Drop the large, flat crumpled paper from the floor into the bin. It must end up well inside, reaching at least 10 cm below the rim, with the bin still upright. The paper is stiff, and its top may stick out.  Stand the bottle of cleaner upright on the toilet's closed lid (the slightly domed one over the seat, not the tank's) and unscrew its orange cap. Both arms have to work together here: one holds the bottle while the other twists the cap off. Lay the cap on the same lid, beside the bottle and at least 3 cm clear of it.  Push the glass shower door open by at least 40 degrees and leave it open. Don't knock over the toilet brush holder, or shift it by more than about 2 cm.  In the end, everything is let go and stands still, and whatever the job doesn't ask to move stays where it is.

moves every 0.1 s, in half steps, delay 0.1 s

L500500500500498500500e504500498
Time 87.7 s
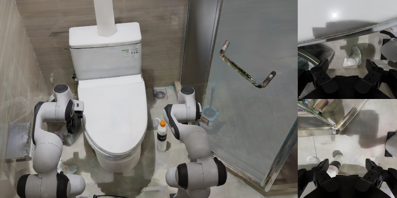C551 R550944552501600500509500400085e558858434 L396926539501600502509502400085e394859417

L498498500502488502500e512504495
L494496498504476502500e529506489
L492496498506466504500e545512486
L488500495506458506500e559516485
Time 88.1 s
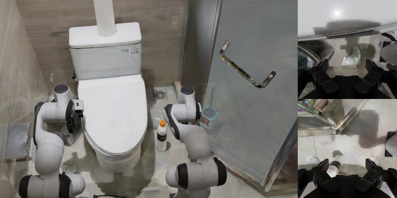C551 R550944552501600500509500400085e558858434 L395925539500600503522503402085e397860416

L488502497508450508500e569518489
L484504497508442508500e580522492
L478510497510434510500e590528498
L474518499510430510500e598530510
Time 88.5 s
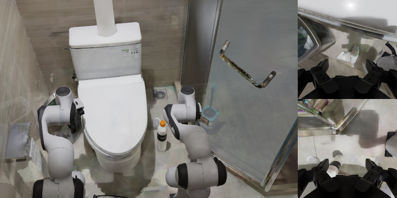C551 R550944552501600500509500400085e558858434 L391925538492599507558510419085e411864415

L470524501509428512500e601534521
L464530500509426514500e603536533
L456534500509424514500e602540545
L452542498509424514500e598542553
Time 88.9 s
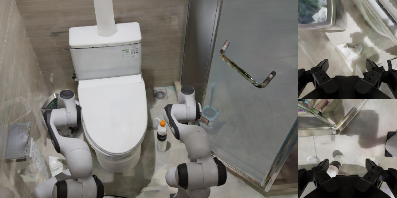C551 R550944552501600500509500400085e558858434 L384930538478598505590522463085e430871419

L446544494507426516500e589542560
L446546494507430516500e579542566
L448544492507436516500e567542567
L449542488505444516500e557540565
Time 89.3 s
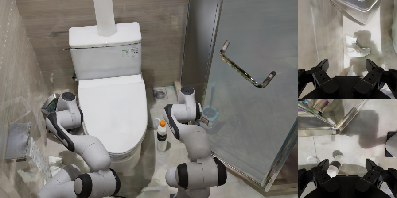C551 R550944552501600500509500400085e558858434 L372939536467594495593533516085e447879431

L453538486505450514500e545536558
L460532488506460510500e534528550
L470524489504472508500e522522537
L484514493502484506500e513512521
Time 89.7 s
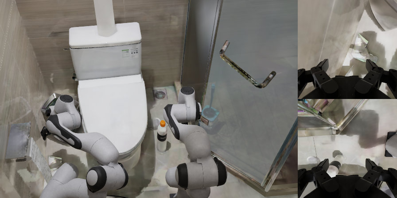C551 R550944552501600500509500400085e558858434 L362947532461591486579540547085e456885443

L498504500500494502500e506506506
hold
hold
hold
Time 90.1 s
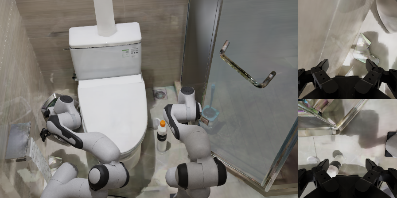C551 R550944552501600500509500400085e558858434 L361948532460590484575542551085e457886445

hold
L500506504502498498500e500498504
L502522508504494494500e497494512
L503546516506490490500e493484524
L505568522509484486500e486476537
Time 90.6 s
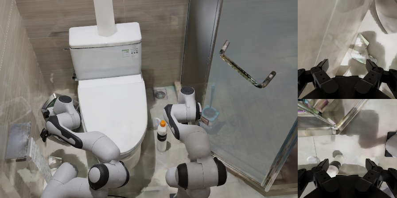C551 R550944552501600500509500400085e558858434 L362951533464592485575538554085e457886447

L509584526511478482500e480470547
L513596529513472479500e473466555
L517604529517466477500e467462561
L523610527517458475500e459460562
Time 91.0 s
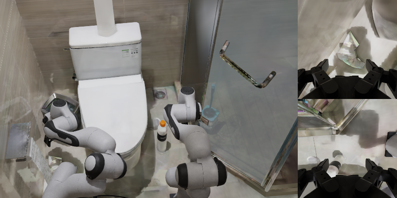C551 R550944552501600500509500400085e558858434 L365968538480597488568523570085e452879456

L529610523517452473500e453458564
L535606522517448471500e443458563
L535598516517442471500e437460559
L540590510515436473500e432460551
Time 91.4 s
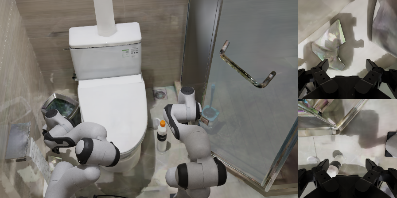C551 R550944552501600500509500400085e558858434 L371990542505600497539501592085e442871469

L544578508513434475500e428462545
L546564506511434474500e424464537
L544552502507434474500e423468530
L540540498505434476500e423470522
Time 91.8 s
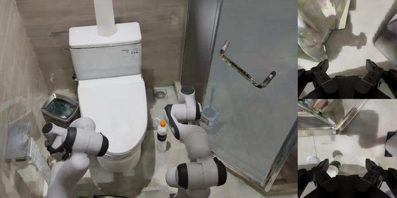C551 R550944552501600500509500400085e558858434 L381999543522597513489489599085e427863477

L538528496503436478500e423472515
L536520492499440480500e430476505
L533512487497446482500e436480501
L527504489497452484500e442484497
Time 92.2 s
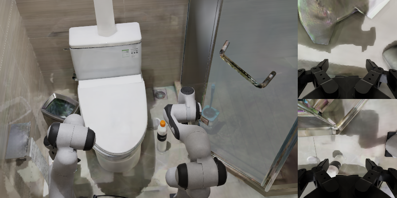C551 R550944552501600500509500400085e558858434 L388999543529592526444494582085e412858480

L525502487497458486500e450486492
L521500489497466488500e460490494
L512498493498478492500e472494495
L508498494498488496500e482496495
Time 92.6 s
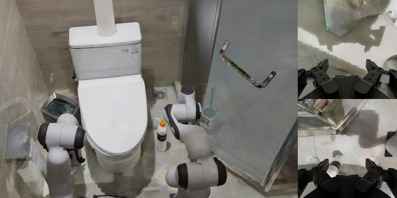C551 R550944552501600500509500400085e558858434 L393999541530589533422503563085e403855479

L504500496e494498498
hold
hold
hold
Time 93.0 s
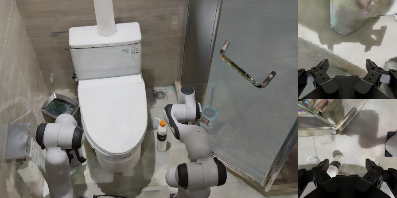C551 R550944552501600500509500400085e558858434 L394999541530589534420504560085e402855479

hold
L485516471495518516500e518504505
L448542418484560545500e553516516
L413556378471590565500e583528528
L424540402474574549500e569528525
L470512463489530520500e526512511
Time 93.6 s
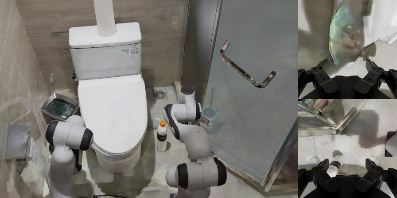C551 R550944552501600500509500400085e558858434 L382999523509599512456493589085e411858481

L496498500
L500498502
hold
hold
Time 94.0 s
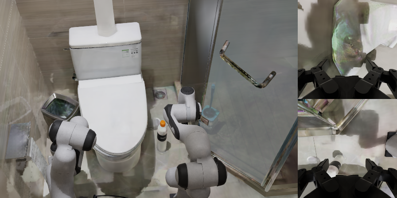C551 R550944552501600500509500400085e558858434 L380999521505599509463493593085e414859483

hold
L498502500500500498487
L498502500500500498487
L498500500500500500460
L500500502500500500460
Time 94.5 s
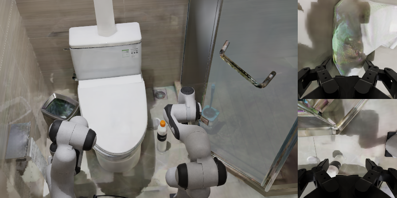C551 R550944552501600500509500400085e558858434 L380999521506599509463494593073e414859483

L502496502500500500460e492496496
L502498500500500502460
L500500500500500500460
L500500500500500500460
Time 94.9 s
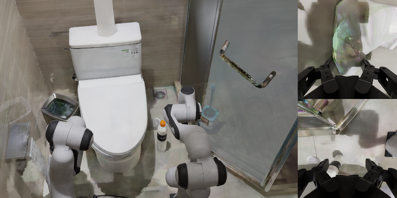C551 R550944552501600500509500400085e558858434 L380999521506599509462493592061e411858481

L502496500500500498460
hold
hold
hold
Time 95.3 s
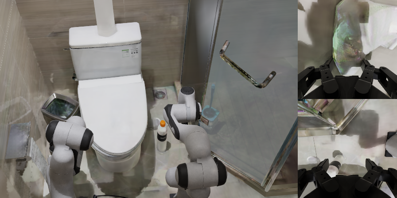C551 R550944552501600500509500400085e558858434 L380999521506599509462494592061e411858481

hold
L502500500500500500514
L502500500500500500512
L500500500500500500512
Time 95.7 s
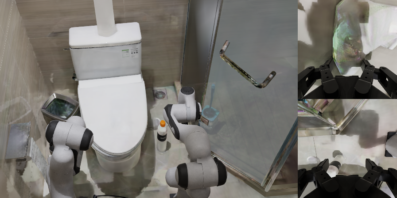C551 R550944552501600500509500400085e558858434 L380999521506599509462494592067e411858481

L500500500500500500506
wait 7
L500502500
L500506500498500502500
L500506500
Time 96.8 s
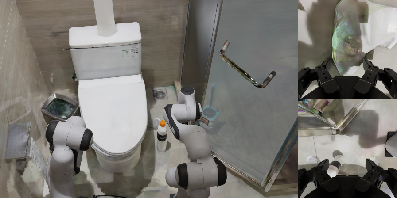C551 R550944552501600500509500400085e558858434 L380999521506599509463494592073e411858481

L500504502
hold
hold
hold
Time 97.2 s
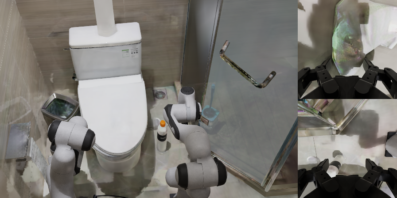C551 R550944552501600500509500400085e558858434 L380999521505600508463494593073e413859482

L494500500
L490500500
L492500500
L496502500
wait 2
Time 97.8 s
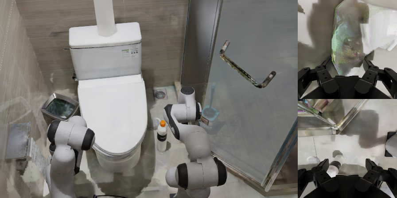C551 R550944552501600500509500400085e558858434 L379999521505599509462494592073e413859482

hold
hold
hold
hold
hold
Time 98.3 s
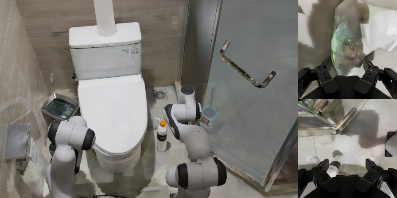C551 R550944552501600500509500400085e558858434 L379999521505599508462494593073e413859483

L500500500500500500460
L500500500500500500460
L500500500500500500460
L500494498500500500460e484492493
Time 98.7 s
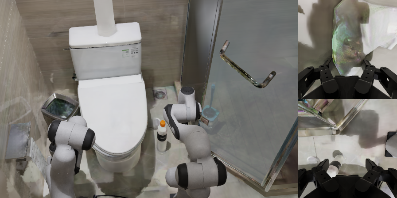C551 R550944552501600500509500400085e558858434 L379999521505599509462494592063e413859483

L500496498500500500460
L502496498500500500460
hold
hold
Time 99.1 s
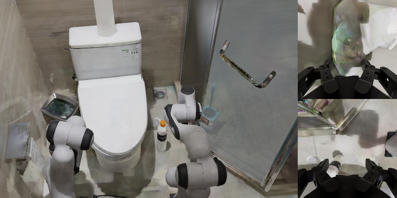C551 R550944552501600500509500400085e558858434 L379999521506599509462494592063e411858482

hold
hold
hold
hold
hold
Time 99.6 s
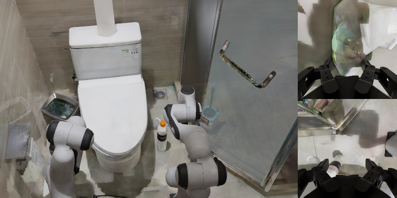C551 R550944552501600500509500400085e558858434 L379999520505599509462494592063e411858482

hold
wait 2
L500496508504502500490e496498498
L499488526510506502490e486494495
L498476550516510505490e474490491
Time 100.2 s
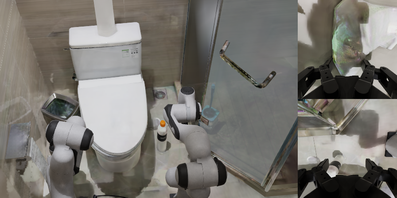C551 R550944552501600500509500400085e558858434 L379999522505599511465491593062e409858481

L495466566522512505490e466488488
L493460570522512507490e461488486
L491458562522512507490e459488486
L494462552518510509490e463490486
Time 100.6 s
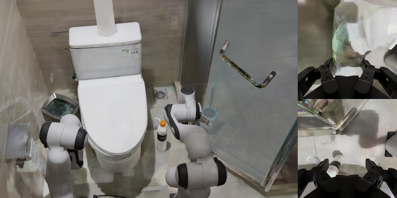C551 R550944552501600500509500400085e558858434 L378999536502597525474476594062e403855479

L492470538514508507490e470494491
L495480522508506504490e482496493
L500492508e494498496
hold
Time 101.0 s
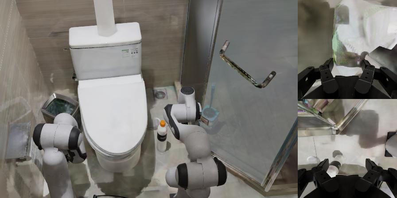C551 R550944552501600500509500400085e558858434 L376999541500595531479469593062e398854477

hold
hold
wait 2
L498502502e508502502
L500506504500498498490e514504505
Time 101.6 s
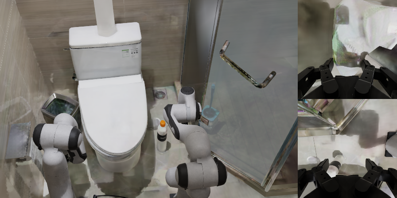C551 R550944552501600500509500400085e558858434 L376999541500595531479469593062e399854477

L502508508500496494490e524506507
L501510512498494492490e536508508
L501512514498494490490e546510508
L502512510497492488490e554514506
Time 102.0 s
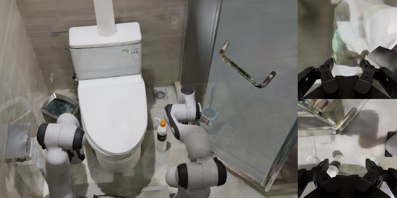C551 R550944552501600500509500400085e558858434 L377999543503595531474470592062e404855478

L503508512495492486490e560516503
L506500510493490486490e566518497
L508496506491488484490e574522491
L510488502489488483490e577526483
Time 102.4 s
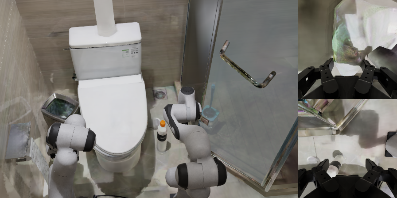C551 R550944552501600500509500400085e558858434 L378999546512595528463478590062e418859478

L512478499485488483490e577528476
L514468493483486487490e576530465
L519460487479484487490e574532457
L523452479478484489490e572534449
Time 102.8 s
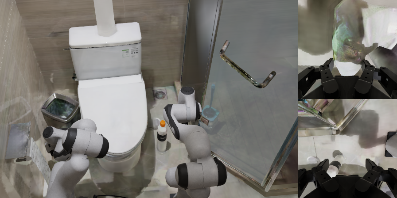C551 R550944552501600500509500400085e558858434 L381999545520596518452493587062e433865472

L523446475476484491490e565536445
L525440471476482493490e557534439
L528440463476482495490e551534438
L528438463480482497490e543534434
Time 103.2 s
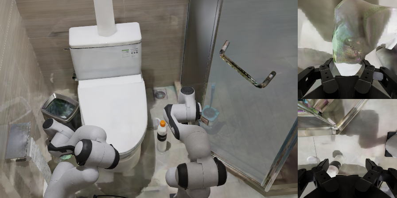C551 R550944552501600500509500400085e558858434 L386989540524597506441510580062e445873461

L528442459480482499490e537532436
L526448459482484501490e529530441
L522454463484486501490e520526451
L518462467488490501490e514520459
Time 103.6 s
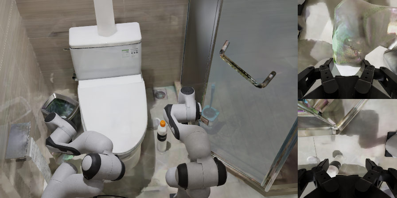C551 R550944552501600500509500400085e558858434 L391980533523597497432518571062e451878451

L513472473490492500490e509514470
L507484484494494500490e505508482
L502496492e500502494
hold
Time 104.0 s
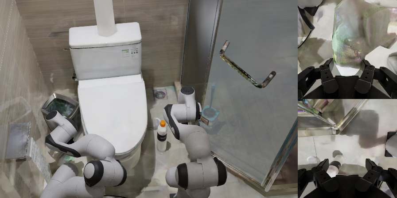C551 R550944552501600500509500400085e558858434 L393975529524597493429522566062e454882445

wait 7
L493476526512498503490e504506494
L478410589540494512490e515524481
L467314651573490521490e530550463
L477230657591490526490e538570452
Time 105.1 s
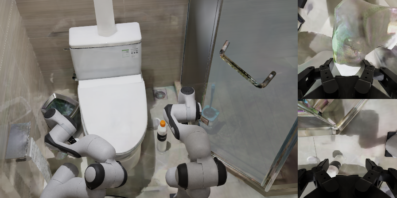C551 R550944552501600500509500400085e558858434 L389962542517598513426504567062e455884443

L495194616593492522490e534574452
L511220561579496518490e524564461
L517318521551498512490e513540477
L508436504520500505490e506518492
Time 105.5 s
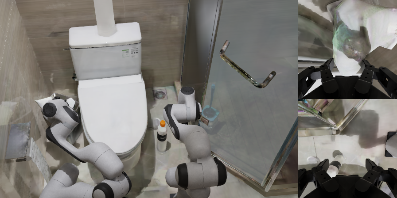C551 R550944552501600500509500400085e558858434 L389903562502573568426455550061e461897434

hold
L494508504
L500498504
L502498504
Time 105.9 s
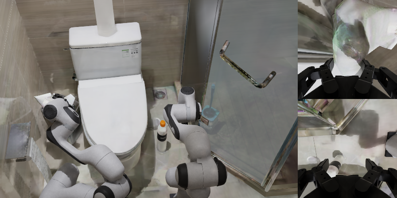C551 R550944552501600500509500400085e558858434 L389899562501570572427452548061e462899432

hold
hold
hold
hold
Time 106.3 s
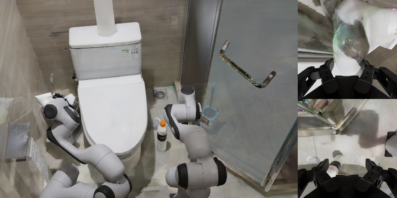C551 R550944552501600500509500400085e558858434 L389899563501570572427452548061e462899433

hold
L500500504500500498490e498496502
L501498514504498490490e494486506
L501496530509498480490e490472510
L496494544513496475490e481458513
L492494554516494467490e475446517
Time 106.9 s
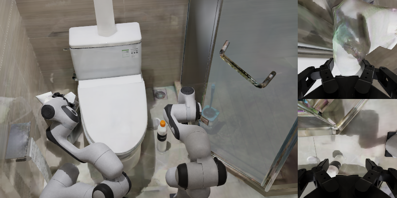C551 R550944552501600500509500400085e558858434 L390899566507566575421457545061e460895434

L489492562520490459490e469440519
L483494565520486451490e461436522
L473500565520482447490e455432526
L465504564521480443490e447430530
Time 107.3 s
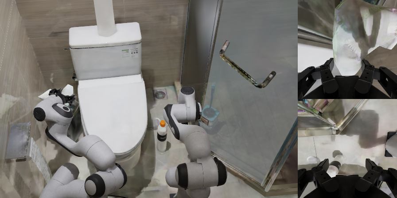C551 R550944552501600500509500400085e558858434 L387897579519550584407481533061e453883438

L455512562519476439490e442432533
L447524558515472437490e436434535
L440536549511468434490e432438537
L438550541509466436490e432444537
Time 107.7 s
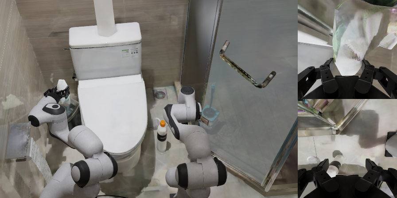C551 R550944552501600500509500400085e558858434 L376901591521529593404524514061e441869445

L442560533505466438490e432452537
L449570526503466440490e432460537
L455572518499468444490e436466535
L463576510496470450460e441472531
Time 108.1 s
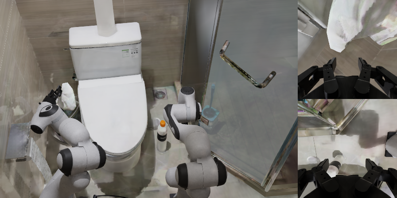C551 R550944552501600500509500400085e558858434 L364914597508519598424565493047e427859453

L474570507496476458460e449478528
L500500500500500500467
L500500500500500500473
L496498498500494490482
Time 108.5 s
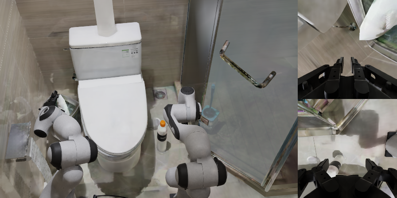C551 R550944552501600500509500400085e558858434 L360922598501519598439578485014e419856457

L500526498496496494491
hold
L498494500
hold
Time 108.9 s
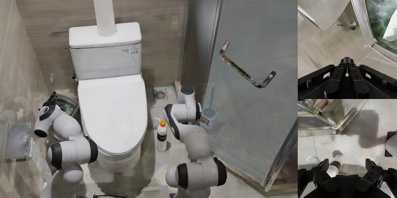C551 R550944552501600500509500400085e558858434 L359923598500520598442580484002e419856457

hold
hold
hold
hold
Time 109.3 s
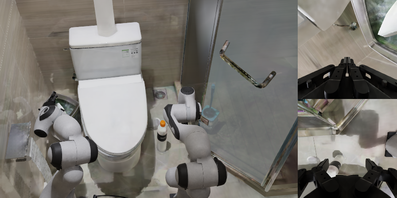C551 R550944552501600500509500400085e558858434 L360924598500520598442580483002e419856457

hold
hold
hold
L506494500502502502499e502502496
L522472505508512508499e509502488
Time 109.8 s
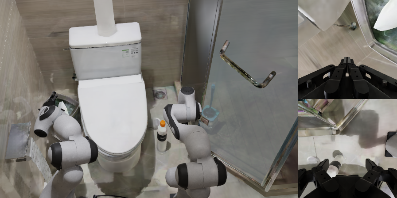C551 R550944552501600500509500400085e558858434 L360923598500520598442580484002e420856456

L548442510513524519499e515506477
L570418507519534525499e520508465
L596400498523542529499e522510453
L621390484527552533499e523514443
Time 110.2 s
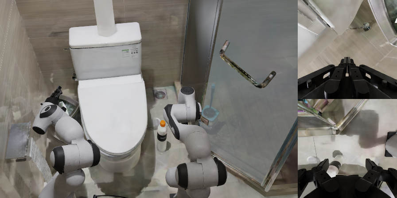C551 R550944552501600500509500400085e558858434 L372910600517511598429571504002e422857452

L638388462526556535499e521516435
L651392437528562535499e517520427
L656400411528564537499e512522420
L653414385528566535499e506526418
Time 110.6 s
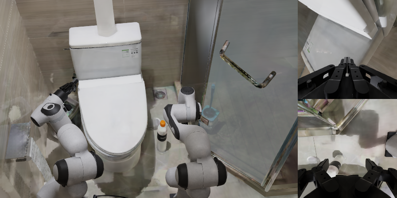C551 R550944552501600500509500400085e558858434 L403887591556502583425545549002e427861438

L642430366525564533499e500528418
L629446352523562531499e492530420
L605464347521558527499e487530423
L583476348519554523499e481528431
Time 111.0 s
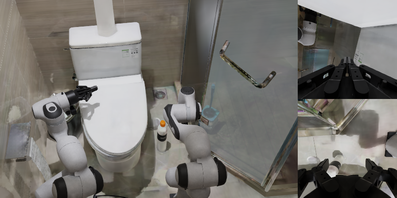C551 R550944552501600500509500400085e558858434 L433872562587507549450516585002e427867422

L558490361515546521499e481526441
L539494384511536517499e482524451
L526498413508526510499e486518463
L512502451506516504499e491510482
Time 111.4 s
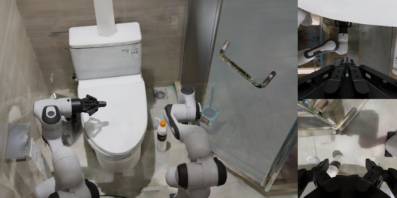C551 R550944552501600500509500400085e558858434 L446870535596517522478502597002e424872410

L503502482504506500499e496502494
hold
hold
hold
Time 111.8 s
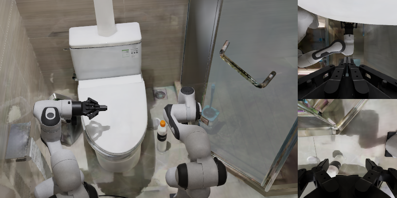C551 R550944552501600500509500400085e558858434 L447870531597518517482500598002e423873408

hold
R498500502e500500502
R496500504500506500500e504498506
R490498510500514500500e505494512
R483498515500520500500e509492520
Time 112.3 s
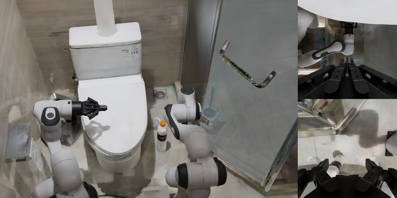C551 R550944552501600500506500400085e558858434 L447870531597517517482500598002e423873408

R479498521500524502500e513488527
R475498523500528502500e515488531
R471498525500532500500e515488533
R467498527500534500500e512488537
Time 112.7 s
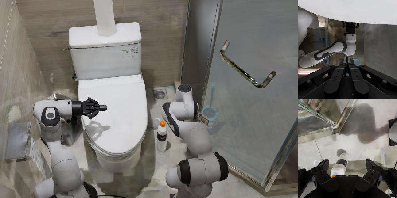C551 R545944556500600500486500401085e560856439 L447870531597517517482500598002e423873408

R467500527498536500500e512486541
R467502529498540502500e510488543
R463502528500540500500e508488542
R461502528500540500500e506490540
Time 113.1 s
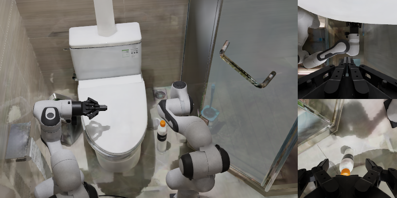C551 R537944562499600500456500410085e562854447 L447870531597517517482500598002e423873408

R461502524500540498500e506490540
R463502526498538498500e502490542
R463504524500536498500e500492540
R467504523500534500500e498494536
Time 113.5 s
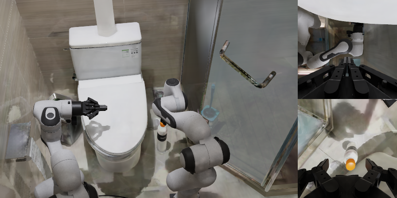C551 R530944566500600500434500425085e563852454 L447870531597517517482500598002e423873408

R471504519500530500500e499496530
R473504517500526500500e497496528
R477504515500522498500e495496526
R484504509500516498500e497498518
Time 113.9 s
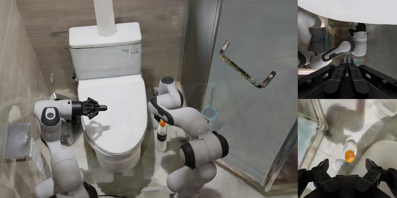C551 R523945570500600500419500442085e562851460 L447870531597517517482500598002e423873408

R492502506500508500500e500498510
R498500504e500500506
hold
hold
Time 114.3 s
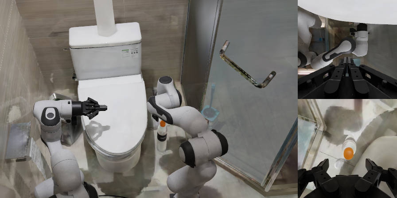C551 R522945571500600500417500445085e562851462 L447870531597517517482500598002e423873408

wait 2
R498528500500506500500e505500514
R496582496500516500500e512498537
R494602492500516498500e514500545
R496562494500506498500e509500526
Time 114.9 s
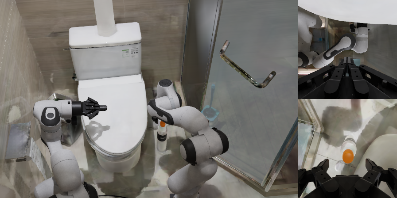C551 R522959569500600499412500452085e564851465 L447870531597517517482500598002e423873408

hold
R504482502
R504498498
R502504498
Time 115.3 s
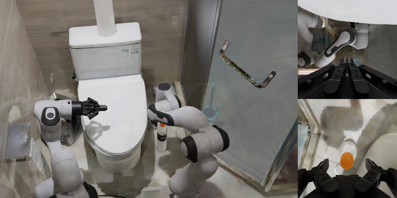C551 R521959570500600500412500452085e564851468 L447870531597517517482500598002e423873408

hold
hold
hold
hold
R500500500500500500460 L498500500500500500540
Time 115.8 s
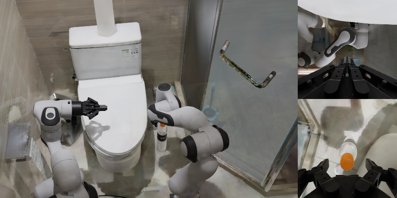C551 R521959570500600500412500452085e564851468 L447870531597517517482500598002e423873408

R500500500500500500460 L500500500500500500540
R500500500500500500460 L500500500500500502540
R500500500500500500460 L500500500500500502540
R500500500500500500460 L500500500500500502540
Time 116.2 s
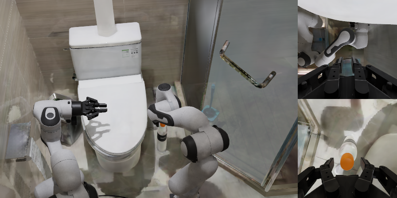C551 R521959570500600500412500452057e564851468 L447870531597517518482500598026e423873408

R500500500500500500460 L500502500498500500540
R500500500500500500460 L500502500498500500540
R500500500500500500466 L500500500500500500539
R500500500500500500466 L500500500500500500530
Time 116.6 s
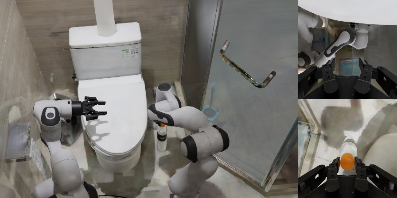C551 R521959570500600500412500452034e564851468 L447870531597518518482500598059e423873408

R500500500500500500466 L500500500500500500522
L500500500500500500513
L500500500500500500505
hold
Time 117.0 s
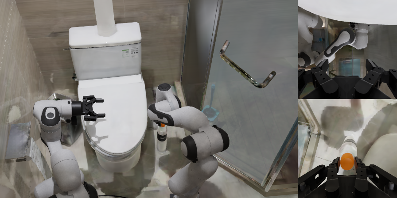C551 R521959570500600500412500452033e564851467 L447870531597518518482500598085e423873408

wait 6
R500470496
R502442494
R500440496
R503442488
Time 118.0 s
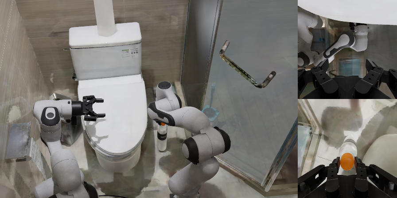C551 R522953569500600500412500452033e566851465 L447870531597518518482500598085e423873408

R505448480
R505428474
R505442484
R505452484500500502490
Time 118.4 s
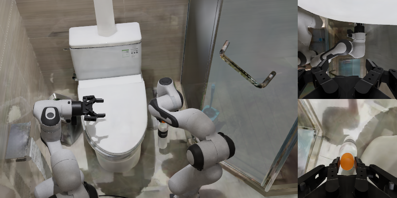C551 R523939564500600500412500452033e571853457 L447870531597518518482500598085e423873408

R503450484
R503424476
R503438480
R503450482500498500490
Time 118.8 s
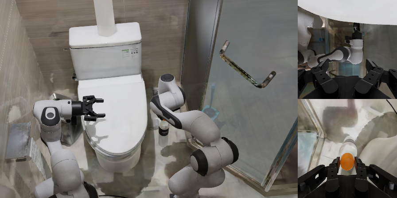C551 R524928560499600500413500451033e574854452 L447870531597518518482500598085e423873408

R501450484
R503424478
R503440482
R503450482
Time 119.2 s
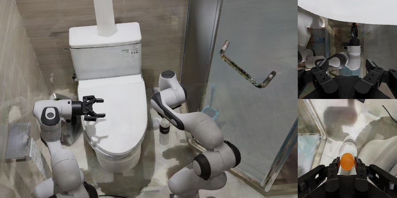C551 R524919557500600500413500450033e576856449 L447870531597518518482500598085e423873408

R501448484500500502490
R501422478
R503440482
R503450484
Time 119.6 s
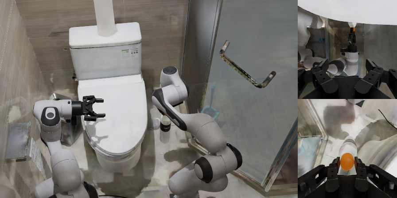C551 R525908553499600500413500450033e578857446 L447870531597518518482500598085e423873408

R499448486
R501422480502498502490
R501440482
R503450482
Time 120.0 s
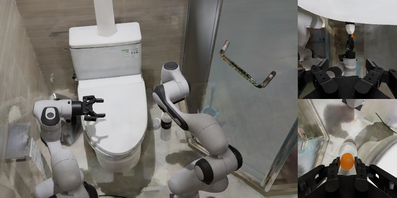C551 R526896550499600501414500450033e578857445 L447870531597518518482500598085e423873408

R501446484
R501422480
R501442484
R501452486
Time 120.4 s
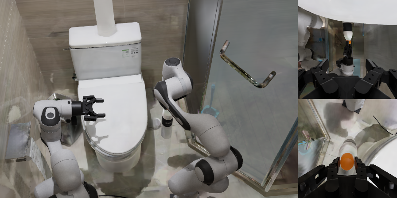C551 R527883545499600501414500449033e578857445 L447870531597518518482500598085e423873408

R499446488
R501420480
R503440482
R503450486498498502490
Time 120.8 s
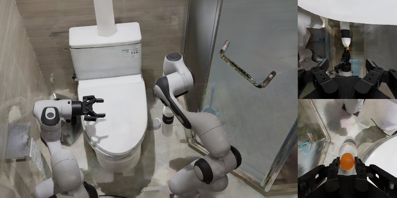C551 R528874542499600501414500449033e577857446 L447870531597518518482500598085e423873408

R499446488
R501422482
R503442482
R501450484
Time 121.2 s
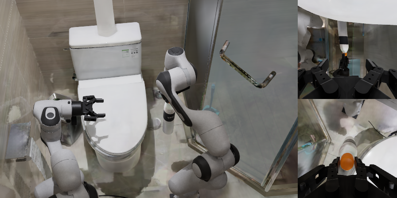C551 R529862539498600501414499449033e575855449 L447870531597518518482500598085e423873408

R499444486
R501422480
R503444484502500502490
R487454487
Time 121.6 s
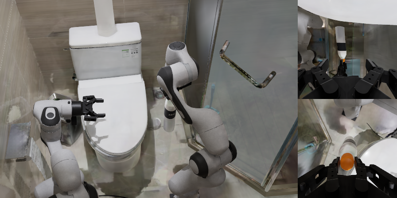C551 R529851535498600501414499449033e572854453 L447870531597518518482500598085e423873408

R468452491
R468452489500498502490
R458470494
R444488499
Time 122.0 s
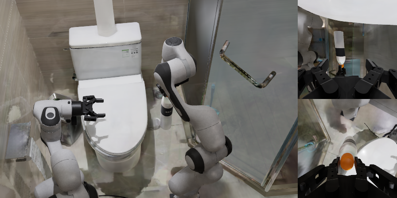C551 R524843533498600501415499448033e567852458 L447870531597518518482500598085e423873408

R428490501
R426490503
R434494503
R430496503
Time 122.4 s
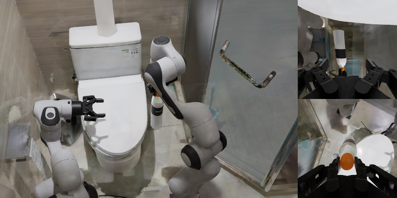C551 R511842533498600501415499447033e562851462 L447870531597518518482500598085e423873408

R448496504
R450496504
R444494501
R424494501502498502490
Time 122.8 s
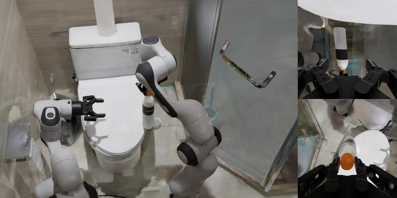C551 R498842533497600501415498447033e556851467 L447870531597518518482500598085e423873408

R444496503
R454494506
R446492502
R428496499
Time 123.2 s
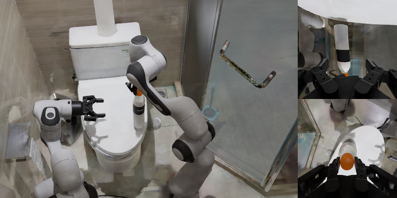C551 R488843534497600502415499447033e551851472 L447870531597518518482500598085e423873408

R444498501
R466500502
R474500499
R468506497
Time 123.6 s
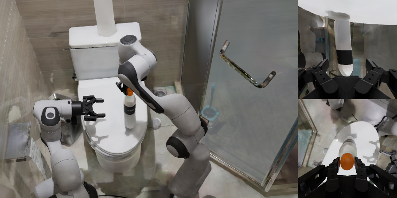C551 R477843534497600501415498447033e545852477 L447870531597518518482500598085e423873408

R470506503
R484500505
R494502500
R498508498
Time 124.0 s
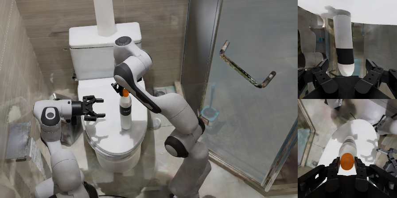C551 R473845534497600501415498447033e543852478 L447870531597518518482500598085e423873408

R500512498
R500510500
R500508500
R498510500
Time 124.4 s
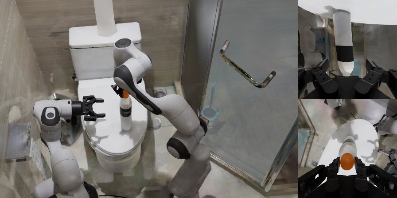C551 R473848534498600501415499447033e545851476 L447870531597518518482500598085e423873408

R498504500
hold
hold
hold
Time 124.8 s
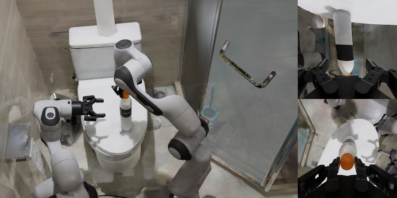C551 R473848534497600502415499447033e547851475 L447870531597518518482500598085e423873408

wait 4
L530506503496506500500
L558510507492510500500
L562510509490510498500
L556508511492508498500
L556510507492508498500
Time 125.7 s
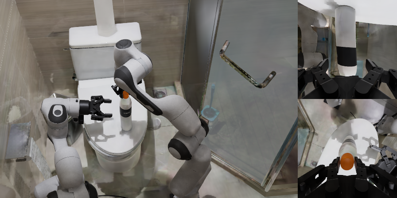C551 R473848534497600502415498447033e547851475 L457872532598518511488505599085e422872410

L552508508494506500500
L542504508496502500500
L534502504
L536506504498502500500
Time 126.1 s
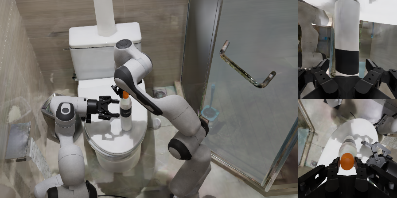C551 R472848534497600502415498447033e547851475 L466873533598518506492509599085e421870411

L524504505
L516502503
L516502503
L520504501
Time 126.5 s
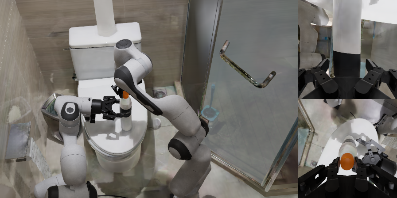C551 R472848534497600502415498447033e547851475 L471874533598518505493510599085e421870411

L516502501
L514500501
L516502501
L516502501
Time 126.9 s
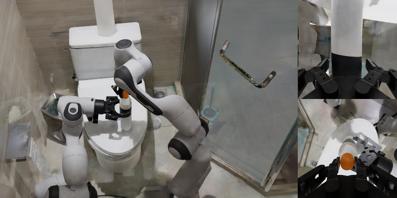C551 R472848534497600502415498447033e547851475 L475875533598518505493509599085e422870411

L508500500500500500460
L502498500500500500460
L500498500500500500460
L500500500500500500460
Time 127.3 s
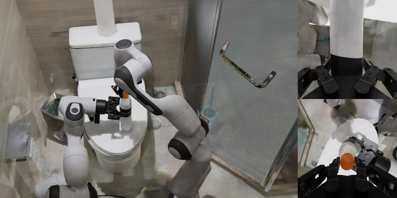C551 R472848534497600502415498447033e547851475 L476875533598518505493509599064e422871411

L500500502500500500460
L500500502500500500460
L500500502500500500460
L500500502500500500460
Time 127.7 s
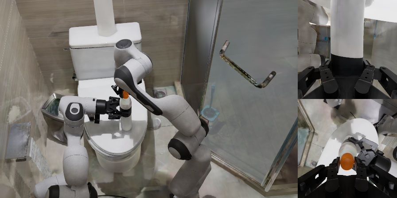C551 R472848534497600502415498447033e547851475 L476875533598518505493510599062e422871411

hold
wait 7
R500502498500482500490
R500502498500466500490
R502502496500446500490
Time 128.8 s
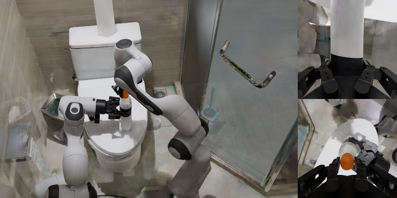C551 R472848535496600502420498440033e547851475 L476875534598518505493510599062e421870411

R502502496502432498490
R502502496502418498490
R502502496502412498490
R504500496502410498490
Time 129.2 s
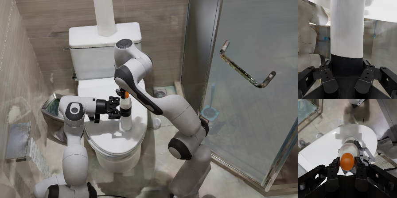C551 R472848535496600501463500407033e547851475 L476875534598518505493509599062e421870411

R504500496504410496490
R504498498504410496490
R506498498504410496490
R506496498502412498490
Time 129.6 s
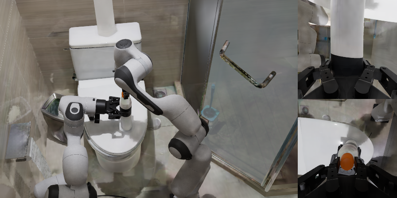C551 R472848534496600502538503408033e547851476 L476875534598518505493509599062e421870411

R506496498502410496490
R506500500502410496490
R506502500502410496490
R504502500504410496490
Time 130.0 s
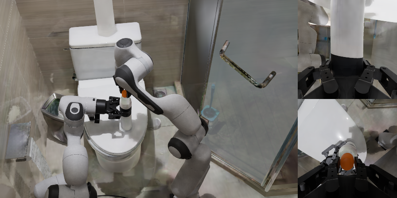C551 R473847534496600502588505453033e546851476 L476875534598518505493509599062e421870411

R504502500504410496490
R504500500504410496490
R504500500504412496490
R504498502504412496490
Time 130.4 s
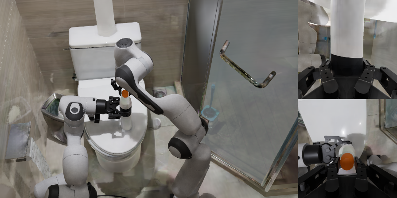C551 R473847535496600502599504511033e546851476 L476875534598518505493509599062e421870411

R504498502504410496490
R504496502502410496490
R504496502502410496490
R502492502504412498490
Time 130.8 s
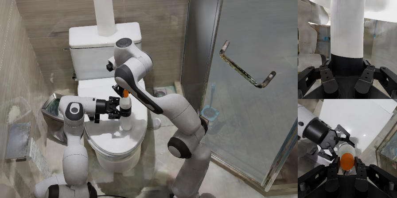C551 R473847535497600502570501571033e546851477 L476875534598518505493510599062e421870411

R502490500504412500490
R502492500504410500490
R502494500504410500490
R502494502504410500490
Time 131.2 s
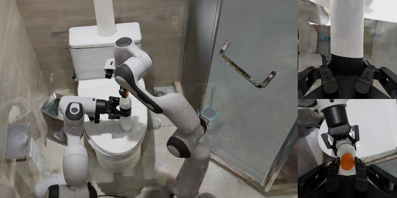C551 R473846535496600501501499600033e545852478 L476875534598518505493510599062e421870411

R502494500504412500490
R502496500504412498490
R500496500504410498490
R500496500504438500490
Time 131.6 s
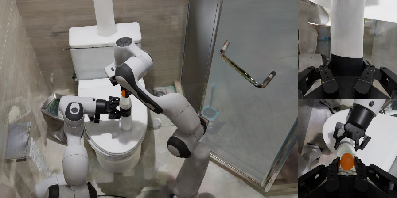C551 R472846535496600501445497583033e545852478 L476875533598518505493509599062e421870411

R502494500504466500490
R502490500502484500490
R502488500
R502480500
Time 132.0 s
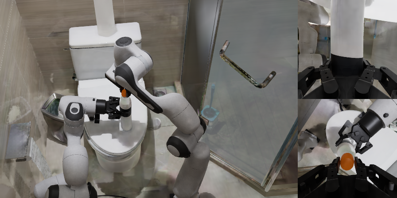C551 R472845535497600501427497568033e544852479 L476875533598518505493510599062e421870411

R502478500
R502474500
R502472500
R508480500
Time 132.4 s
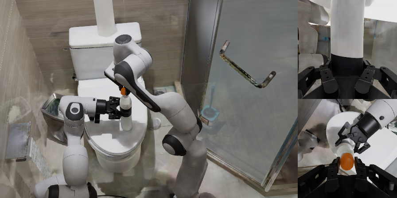C551 R472841535496600501426496568033e539853482 L476875533598518505493509599062e421870411

R510490500
R510496500
R508496500
R508496500
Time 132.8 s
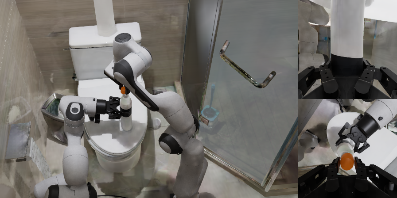C551 R472840535496600501426496568033e536854484 L476875533598518505493510599062e421870411

R508496500
R506498500
R504498500
hold
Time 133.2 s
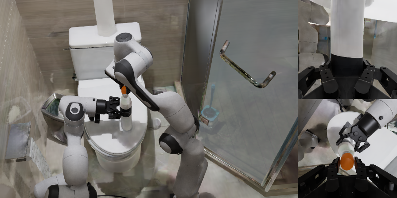C551 R473840535496600501426496568033e538854483 L476875533598518505493510599062e421870411

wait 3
R497500470504486500490
R495500440508472498490
R496500446508478498490
R496502454508478496490
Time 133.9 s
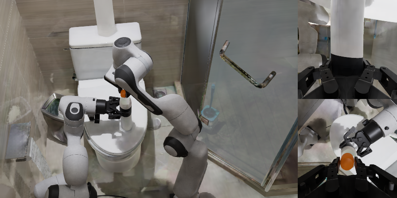C551 R472839527496600504419494558033e541852479 L476875533598518505493510599062e421870411

R490506455508472496490
R490504455508480498490
R498498446508480500490
R498502450508472498490
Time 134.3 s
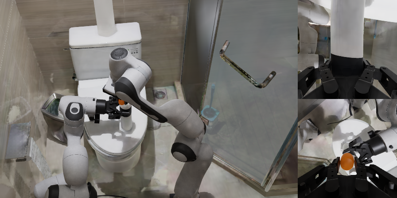C551 R471839516497599510409493541033e548851472 L476875533598518505493510599062e421870411

R492506456506478496490
R494518460506484498490
R498532466504480498490
R495558468504484500490
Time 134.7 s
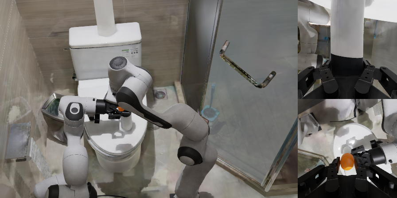C551 R470841508497599513404494527033e554851469 L476875533598518505493509599062e421870411

R499570482504494500490
R500572504
R498570504
R498570500
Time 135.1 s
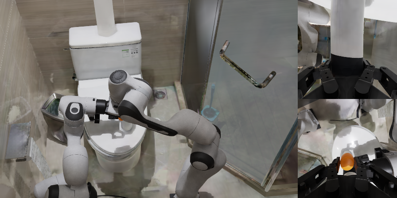C551 R469856505497599515402494521033e567851464 L476875533598518505493509599062e421870411

R500574500
R500552500
R498550500
R500558500
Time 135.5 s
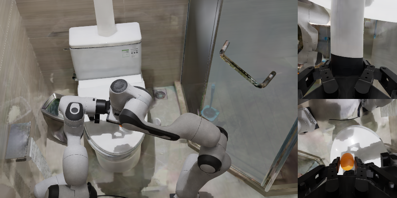C551 R470867505497599516402494521033e574853462 L476875533598518505493509599062e421870411

R500578502
R498554500
R500548500
R500556500
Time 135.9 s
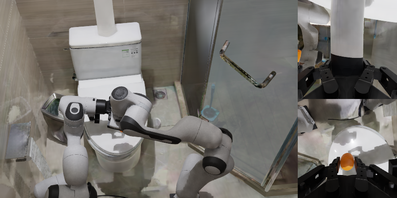C551 R470879505497599515402494521033e579854460 L476875533598518505493509599062e421870411

R500580502
R498554502
R500546500
R500548500
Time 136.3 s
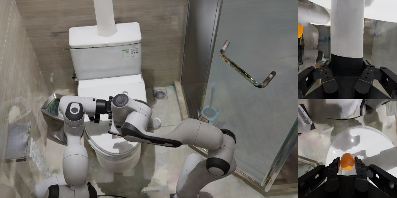C551 R470891506497599515402494521033e582856460 L476875533598518505493509599062e421870411

R500562500
R498550502
R500532500
R500526498
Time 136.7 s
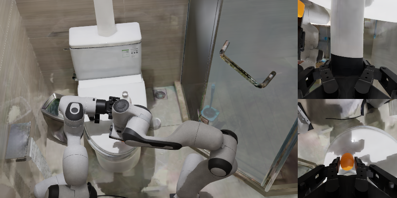C551 R470901506497599515402494521033e584856460 L476875533598518505493509599062e421870411

R500524498
R500520500
R500516500
R500510500
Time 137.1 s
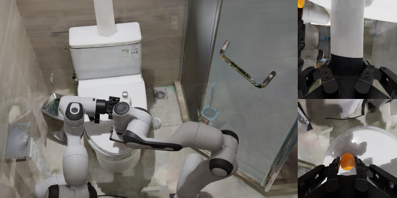C551 R470906506497599515402494521033e585857460 L476875533598518505493510599062e421870411

R498510498
R500512498
R500516498
R500512500
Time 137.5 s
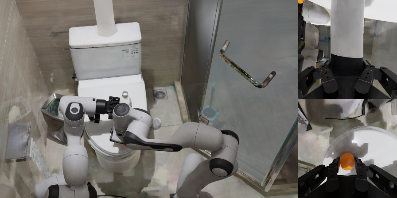C551 R470908506497599515402494521033e586857460 L476875534598518505493510599062e421870411

R498504500500500502526
R498500500500500502526
R500502498498500500526
R500502498498500500519
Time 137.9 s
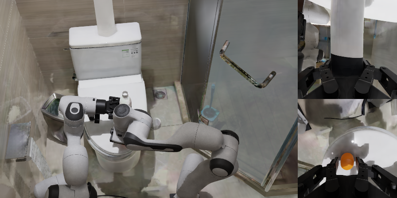C551 R470908506497599516402493521046e586857460 L476875534598518505493510599062e421870411

R500502498498500500509
hold
hold
hold
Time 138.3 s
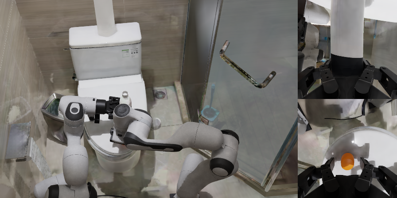C551 R470908506497599515402494521060e586857460 L476875534598518505493509599062e421870411

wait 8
R504470494
R507440488502502502500
R509436486
R536460494506510500460
R558480503510520500460
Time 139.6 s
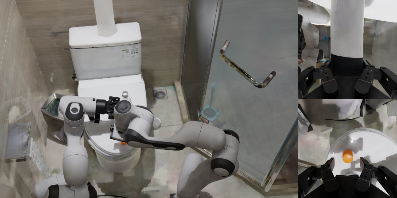C551 R471899504496599516403492523058e588858460 L476875534598518505493509599062e421870411

R556482505510516502460
R558486503510516504460 L500500498500500500514
R562496509510522502463 L500500498500500500508
R568496509512524503473 L500500498500500500508
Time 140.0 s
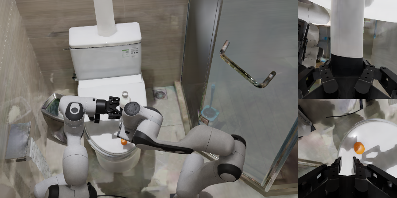C551 R482895505496597522407488536022e596862456 L476876534598518505493509599065e421870411

R572490505514522505483 L502494498
R572492507514524505493 L502490498
R570496509512522503500 L502492498
R570494509512522503500 L500496498500500498507
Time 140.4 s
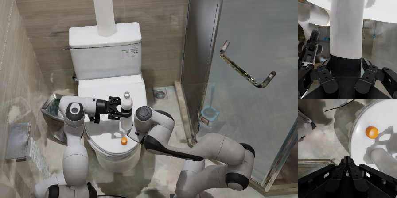C551 R498893507498595532416481551001e606871448 L476875534598518505493509599069e421870411

R570492509514524505500 L500498498500500500507
R570492507514522505499
R570492505514522503499 L500500500500500500509
R572492507512524503499 L500500500500500500509
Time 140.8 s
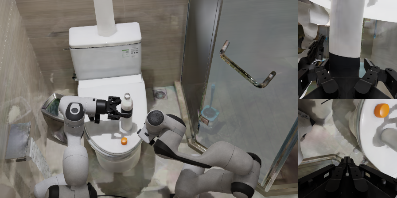C551 R511892508500592540425474561001e612879443 L476875533598518505493509599078e421870411

R568492509512524503499 L500500500500500500506
R570492507512522505499
R570492507514524503499
R570490505512524503499
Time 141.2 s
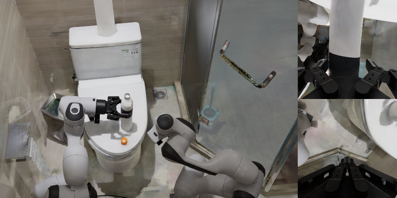C551 R525890510505588546438466571001e616888437 L476875533598518505493509599085e421870411

R570490505512524503499 L490498500
R572488507512524505499 L480498499
R570488507514522503499 L474496499
R570488505512522503499 L474496499
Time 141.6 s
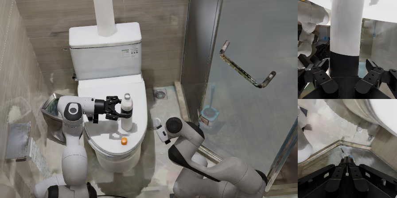C551 R541887511512584553454457578001e619898430 L473875533598517505493510599085e421870411

R570486505512524503499 L474496499
R568486505512524503499 L472496499
R570484505512522505499 L468496499
R572486505512524505499 L466496498
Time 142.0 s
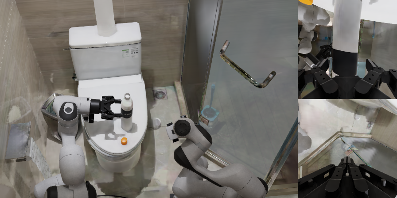C551 R554884512519580557469450581001e619905426 L467873533598518506493509599085e420870411

R572484505512522503499 L464496498
R570484503512524503499 L460494498
R570482503512524503499 L456494498
R570482503512524503499e500524492 L454492498
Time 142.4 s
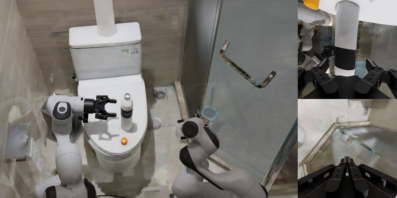C551 R567880513525576560483443580001e619910422 L460872532598517506493509599085e420869412

R570480503512524503499e502522494 L456492498
R570482505512522505499 L454492498
R570482505512522505499 L454492498
R572482501512524505499 L472496499
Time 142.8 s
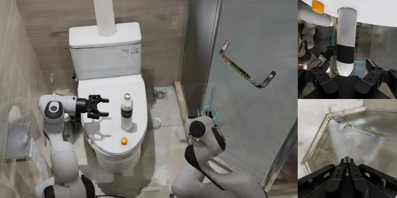C551 R581876515533572561498436577001e619914421 L451871532598517506493510599085e419867414

R570480499512526503499 L494498500
R570480501510524502499 L504500500
R570480503510522502499
R572480503512522505499
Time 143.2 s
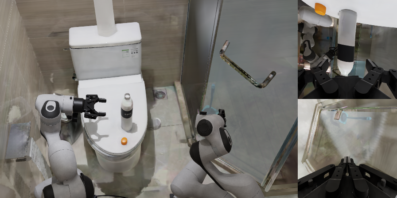C551 R596873515542568560513430570001e617917417 L449870532598518505493510599085e418866415

R570480503512524503499
R562484507510516502499
R550490510506508500499
R544492510506504502499
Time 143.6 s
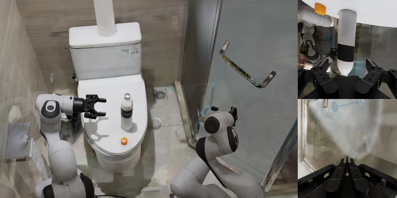C551 R608869517548565559524426563001e616918416 L449870532598518505493509599085e418866415

R538494506e491508488
R522494503e483502481
R518496503
R516498503500498498499
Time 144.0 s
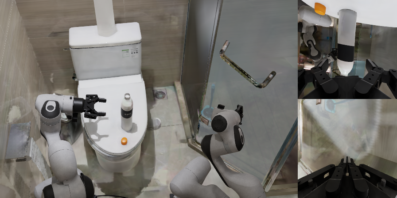C551 R615868519547565560525425561001e616920415 L448870532598518505493509599085e418866415

R516500509
R518498507502496500499e490506490
R514498505500496498499e483502481
R514498503500496498499
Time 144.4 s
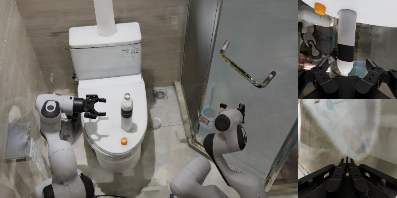C551 R618868522545564562523425562001e615920414 L448870532598518505493509599085e418866415

R510500500
R506498502e490498490
R504498498e488498489
R504498494
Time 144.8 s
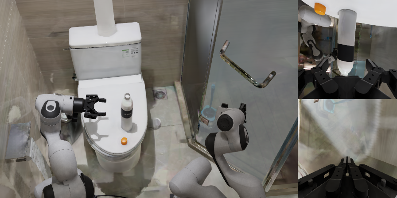C551 R619868522545564562522425562001e613920413 L449870532598518505493509599085e418866415

R500500494
hold
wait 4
R508500504500498500499
R515500513500494500499
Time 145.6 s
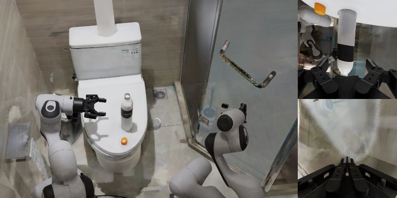C551 R619868522545564562522425562001e612920412 L449870532598518505493509599085e418866415

R519500517500492500499
R517500517502494500499e487496487
R513498515502496500499e477490481
R516500511500496500499
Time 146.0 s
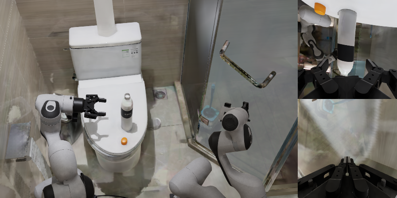C551 R622868525542564565519424562001e613920412 L449870532598518505493509599085e418866415

R515500513498494500499
R517500523500492500499e494490498
R526500535500490500499e494486498
R530500541500490500499
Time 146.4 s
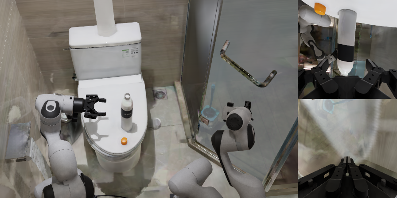C551 R626868528539564566515424564001e611919410 L449870532598518505493509599085e418866415

R530500545500488500499
R530498547500486500499e509482512
R530498553502484500499e504478510
R531498557500484500499
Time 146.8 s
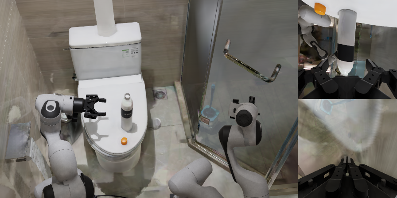C551 R631868535533564569510425565001e612917412 L449870532598518505493509599085e418866415

R527498557500484500499
R525498557500484502499e517476527
R523498559502484500499e511472523
R521498559500486500499
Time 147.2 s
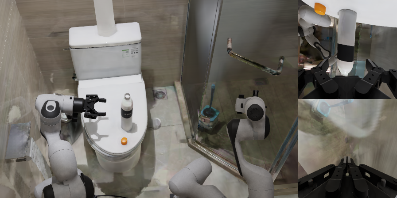C551 R636868546524564573503425566001e614913416 L449870532598518505493509599085e418866415

R518498555500486500499
R514498553500486500499
R512500551500486500499e513478527
R512500547500488500499e503470520
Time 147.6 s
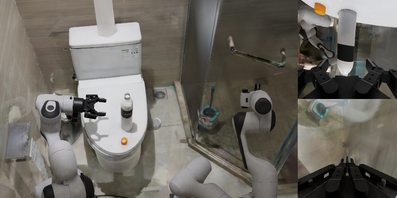C551 R639868558516564575495424565001e617908422 L449870532598518505493509599085e418866415

R510500543498490500499
R506500538500490500499
R500500538500490500499
R502500536500492500499
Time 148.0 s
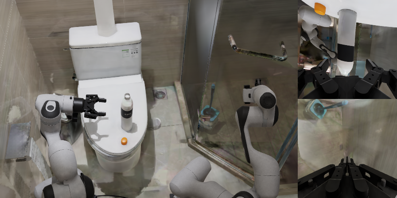C551 R640868566510564576490424565001e619904426 L449870532598518505493509599085e418866415

R505500524500494500499
R503498518500494500499
R504500492e494496494
R503500476e487498479
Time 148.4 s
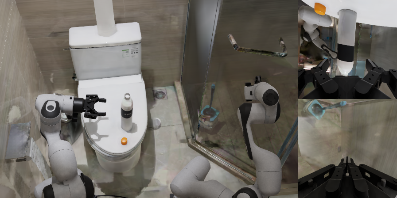C551 R641868569508564577488424564001e621904429 L449870532598518505493509599085e418866415

R504500466
R501502474
R499502486
R500502490
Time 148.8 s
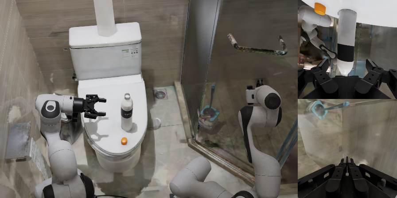C551 R642868563508564576488424564001e618904425 L449870532598518505493509599085e418866415

R499500486
R499502484e485494483
R499502484e483492481
R500502490
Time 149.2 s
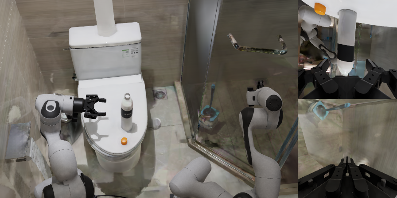C551 R642868561507564577488424564001e618905423 L449870532598518505493509599085e418866415

hold
R498502504
R500502504
hold
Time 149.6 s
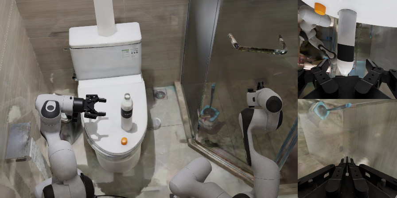C551 R642868560507564576488425564001e616905421 L449870532598518505493509599085e418866415

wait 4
R500500500500500500540
R500500500500500500540
R500500500500500500540
R500500500500500500540
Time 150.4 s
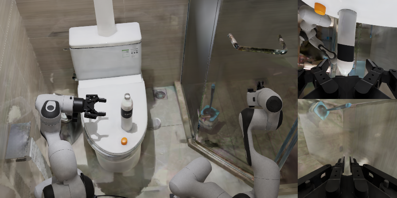C551 R642868560507564576488425564018e616905422 L449870532598518505493509599085e418866415

R500500500500500500540
R500500500500500500540
R500500500500500500540
R500500500500500500534
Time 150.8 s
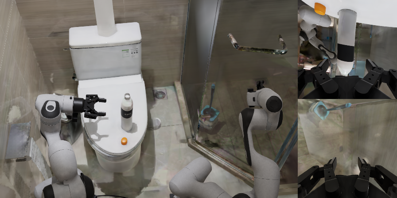C551 R642868560507564576488425564055e616905422 L449870532598518505493509599085e418866415

R500500500500500500525
R500500500500500500516
R500500500500500500506
hold
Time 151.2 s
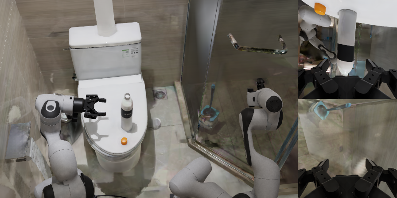C551 R642868560507564576488425564085e616905422 L449870532598518505493509599085e418866415

hold
hold
hold
hold
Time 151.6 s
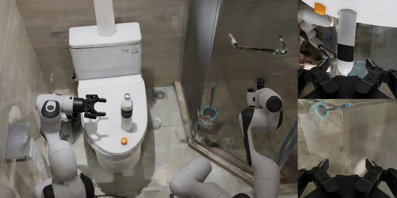C551 R642868560507564576488425564085e616905422 L449870532598518505493509599085e418866415

hold
hold
hold
hold
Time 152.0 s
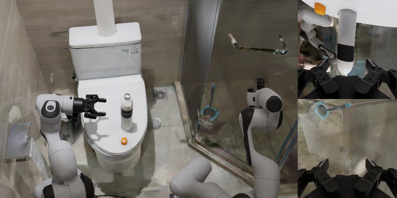C551 R642868560507564576488425564085e616905422 L449870532598518505493509599085e418866415

hold
hold
hold
hold
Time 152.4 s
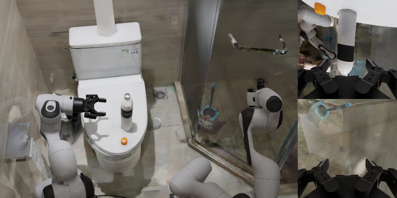C551 R642868560507564576488425564085e616905422 L449870532598518505493509599085e418866415

done
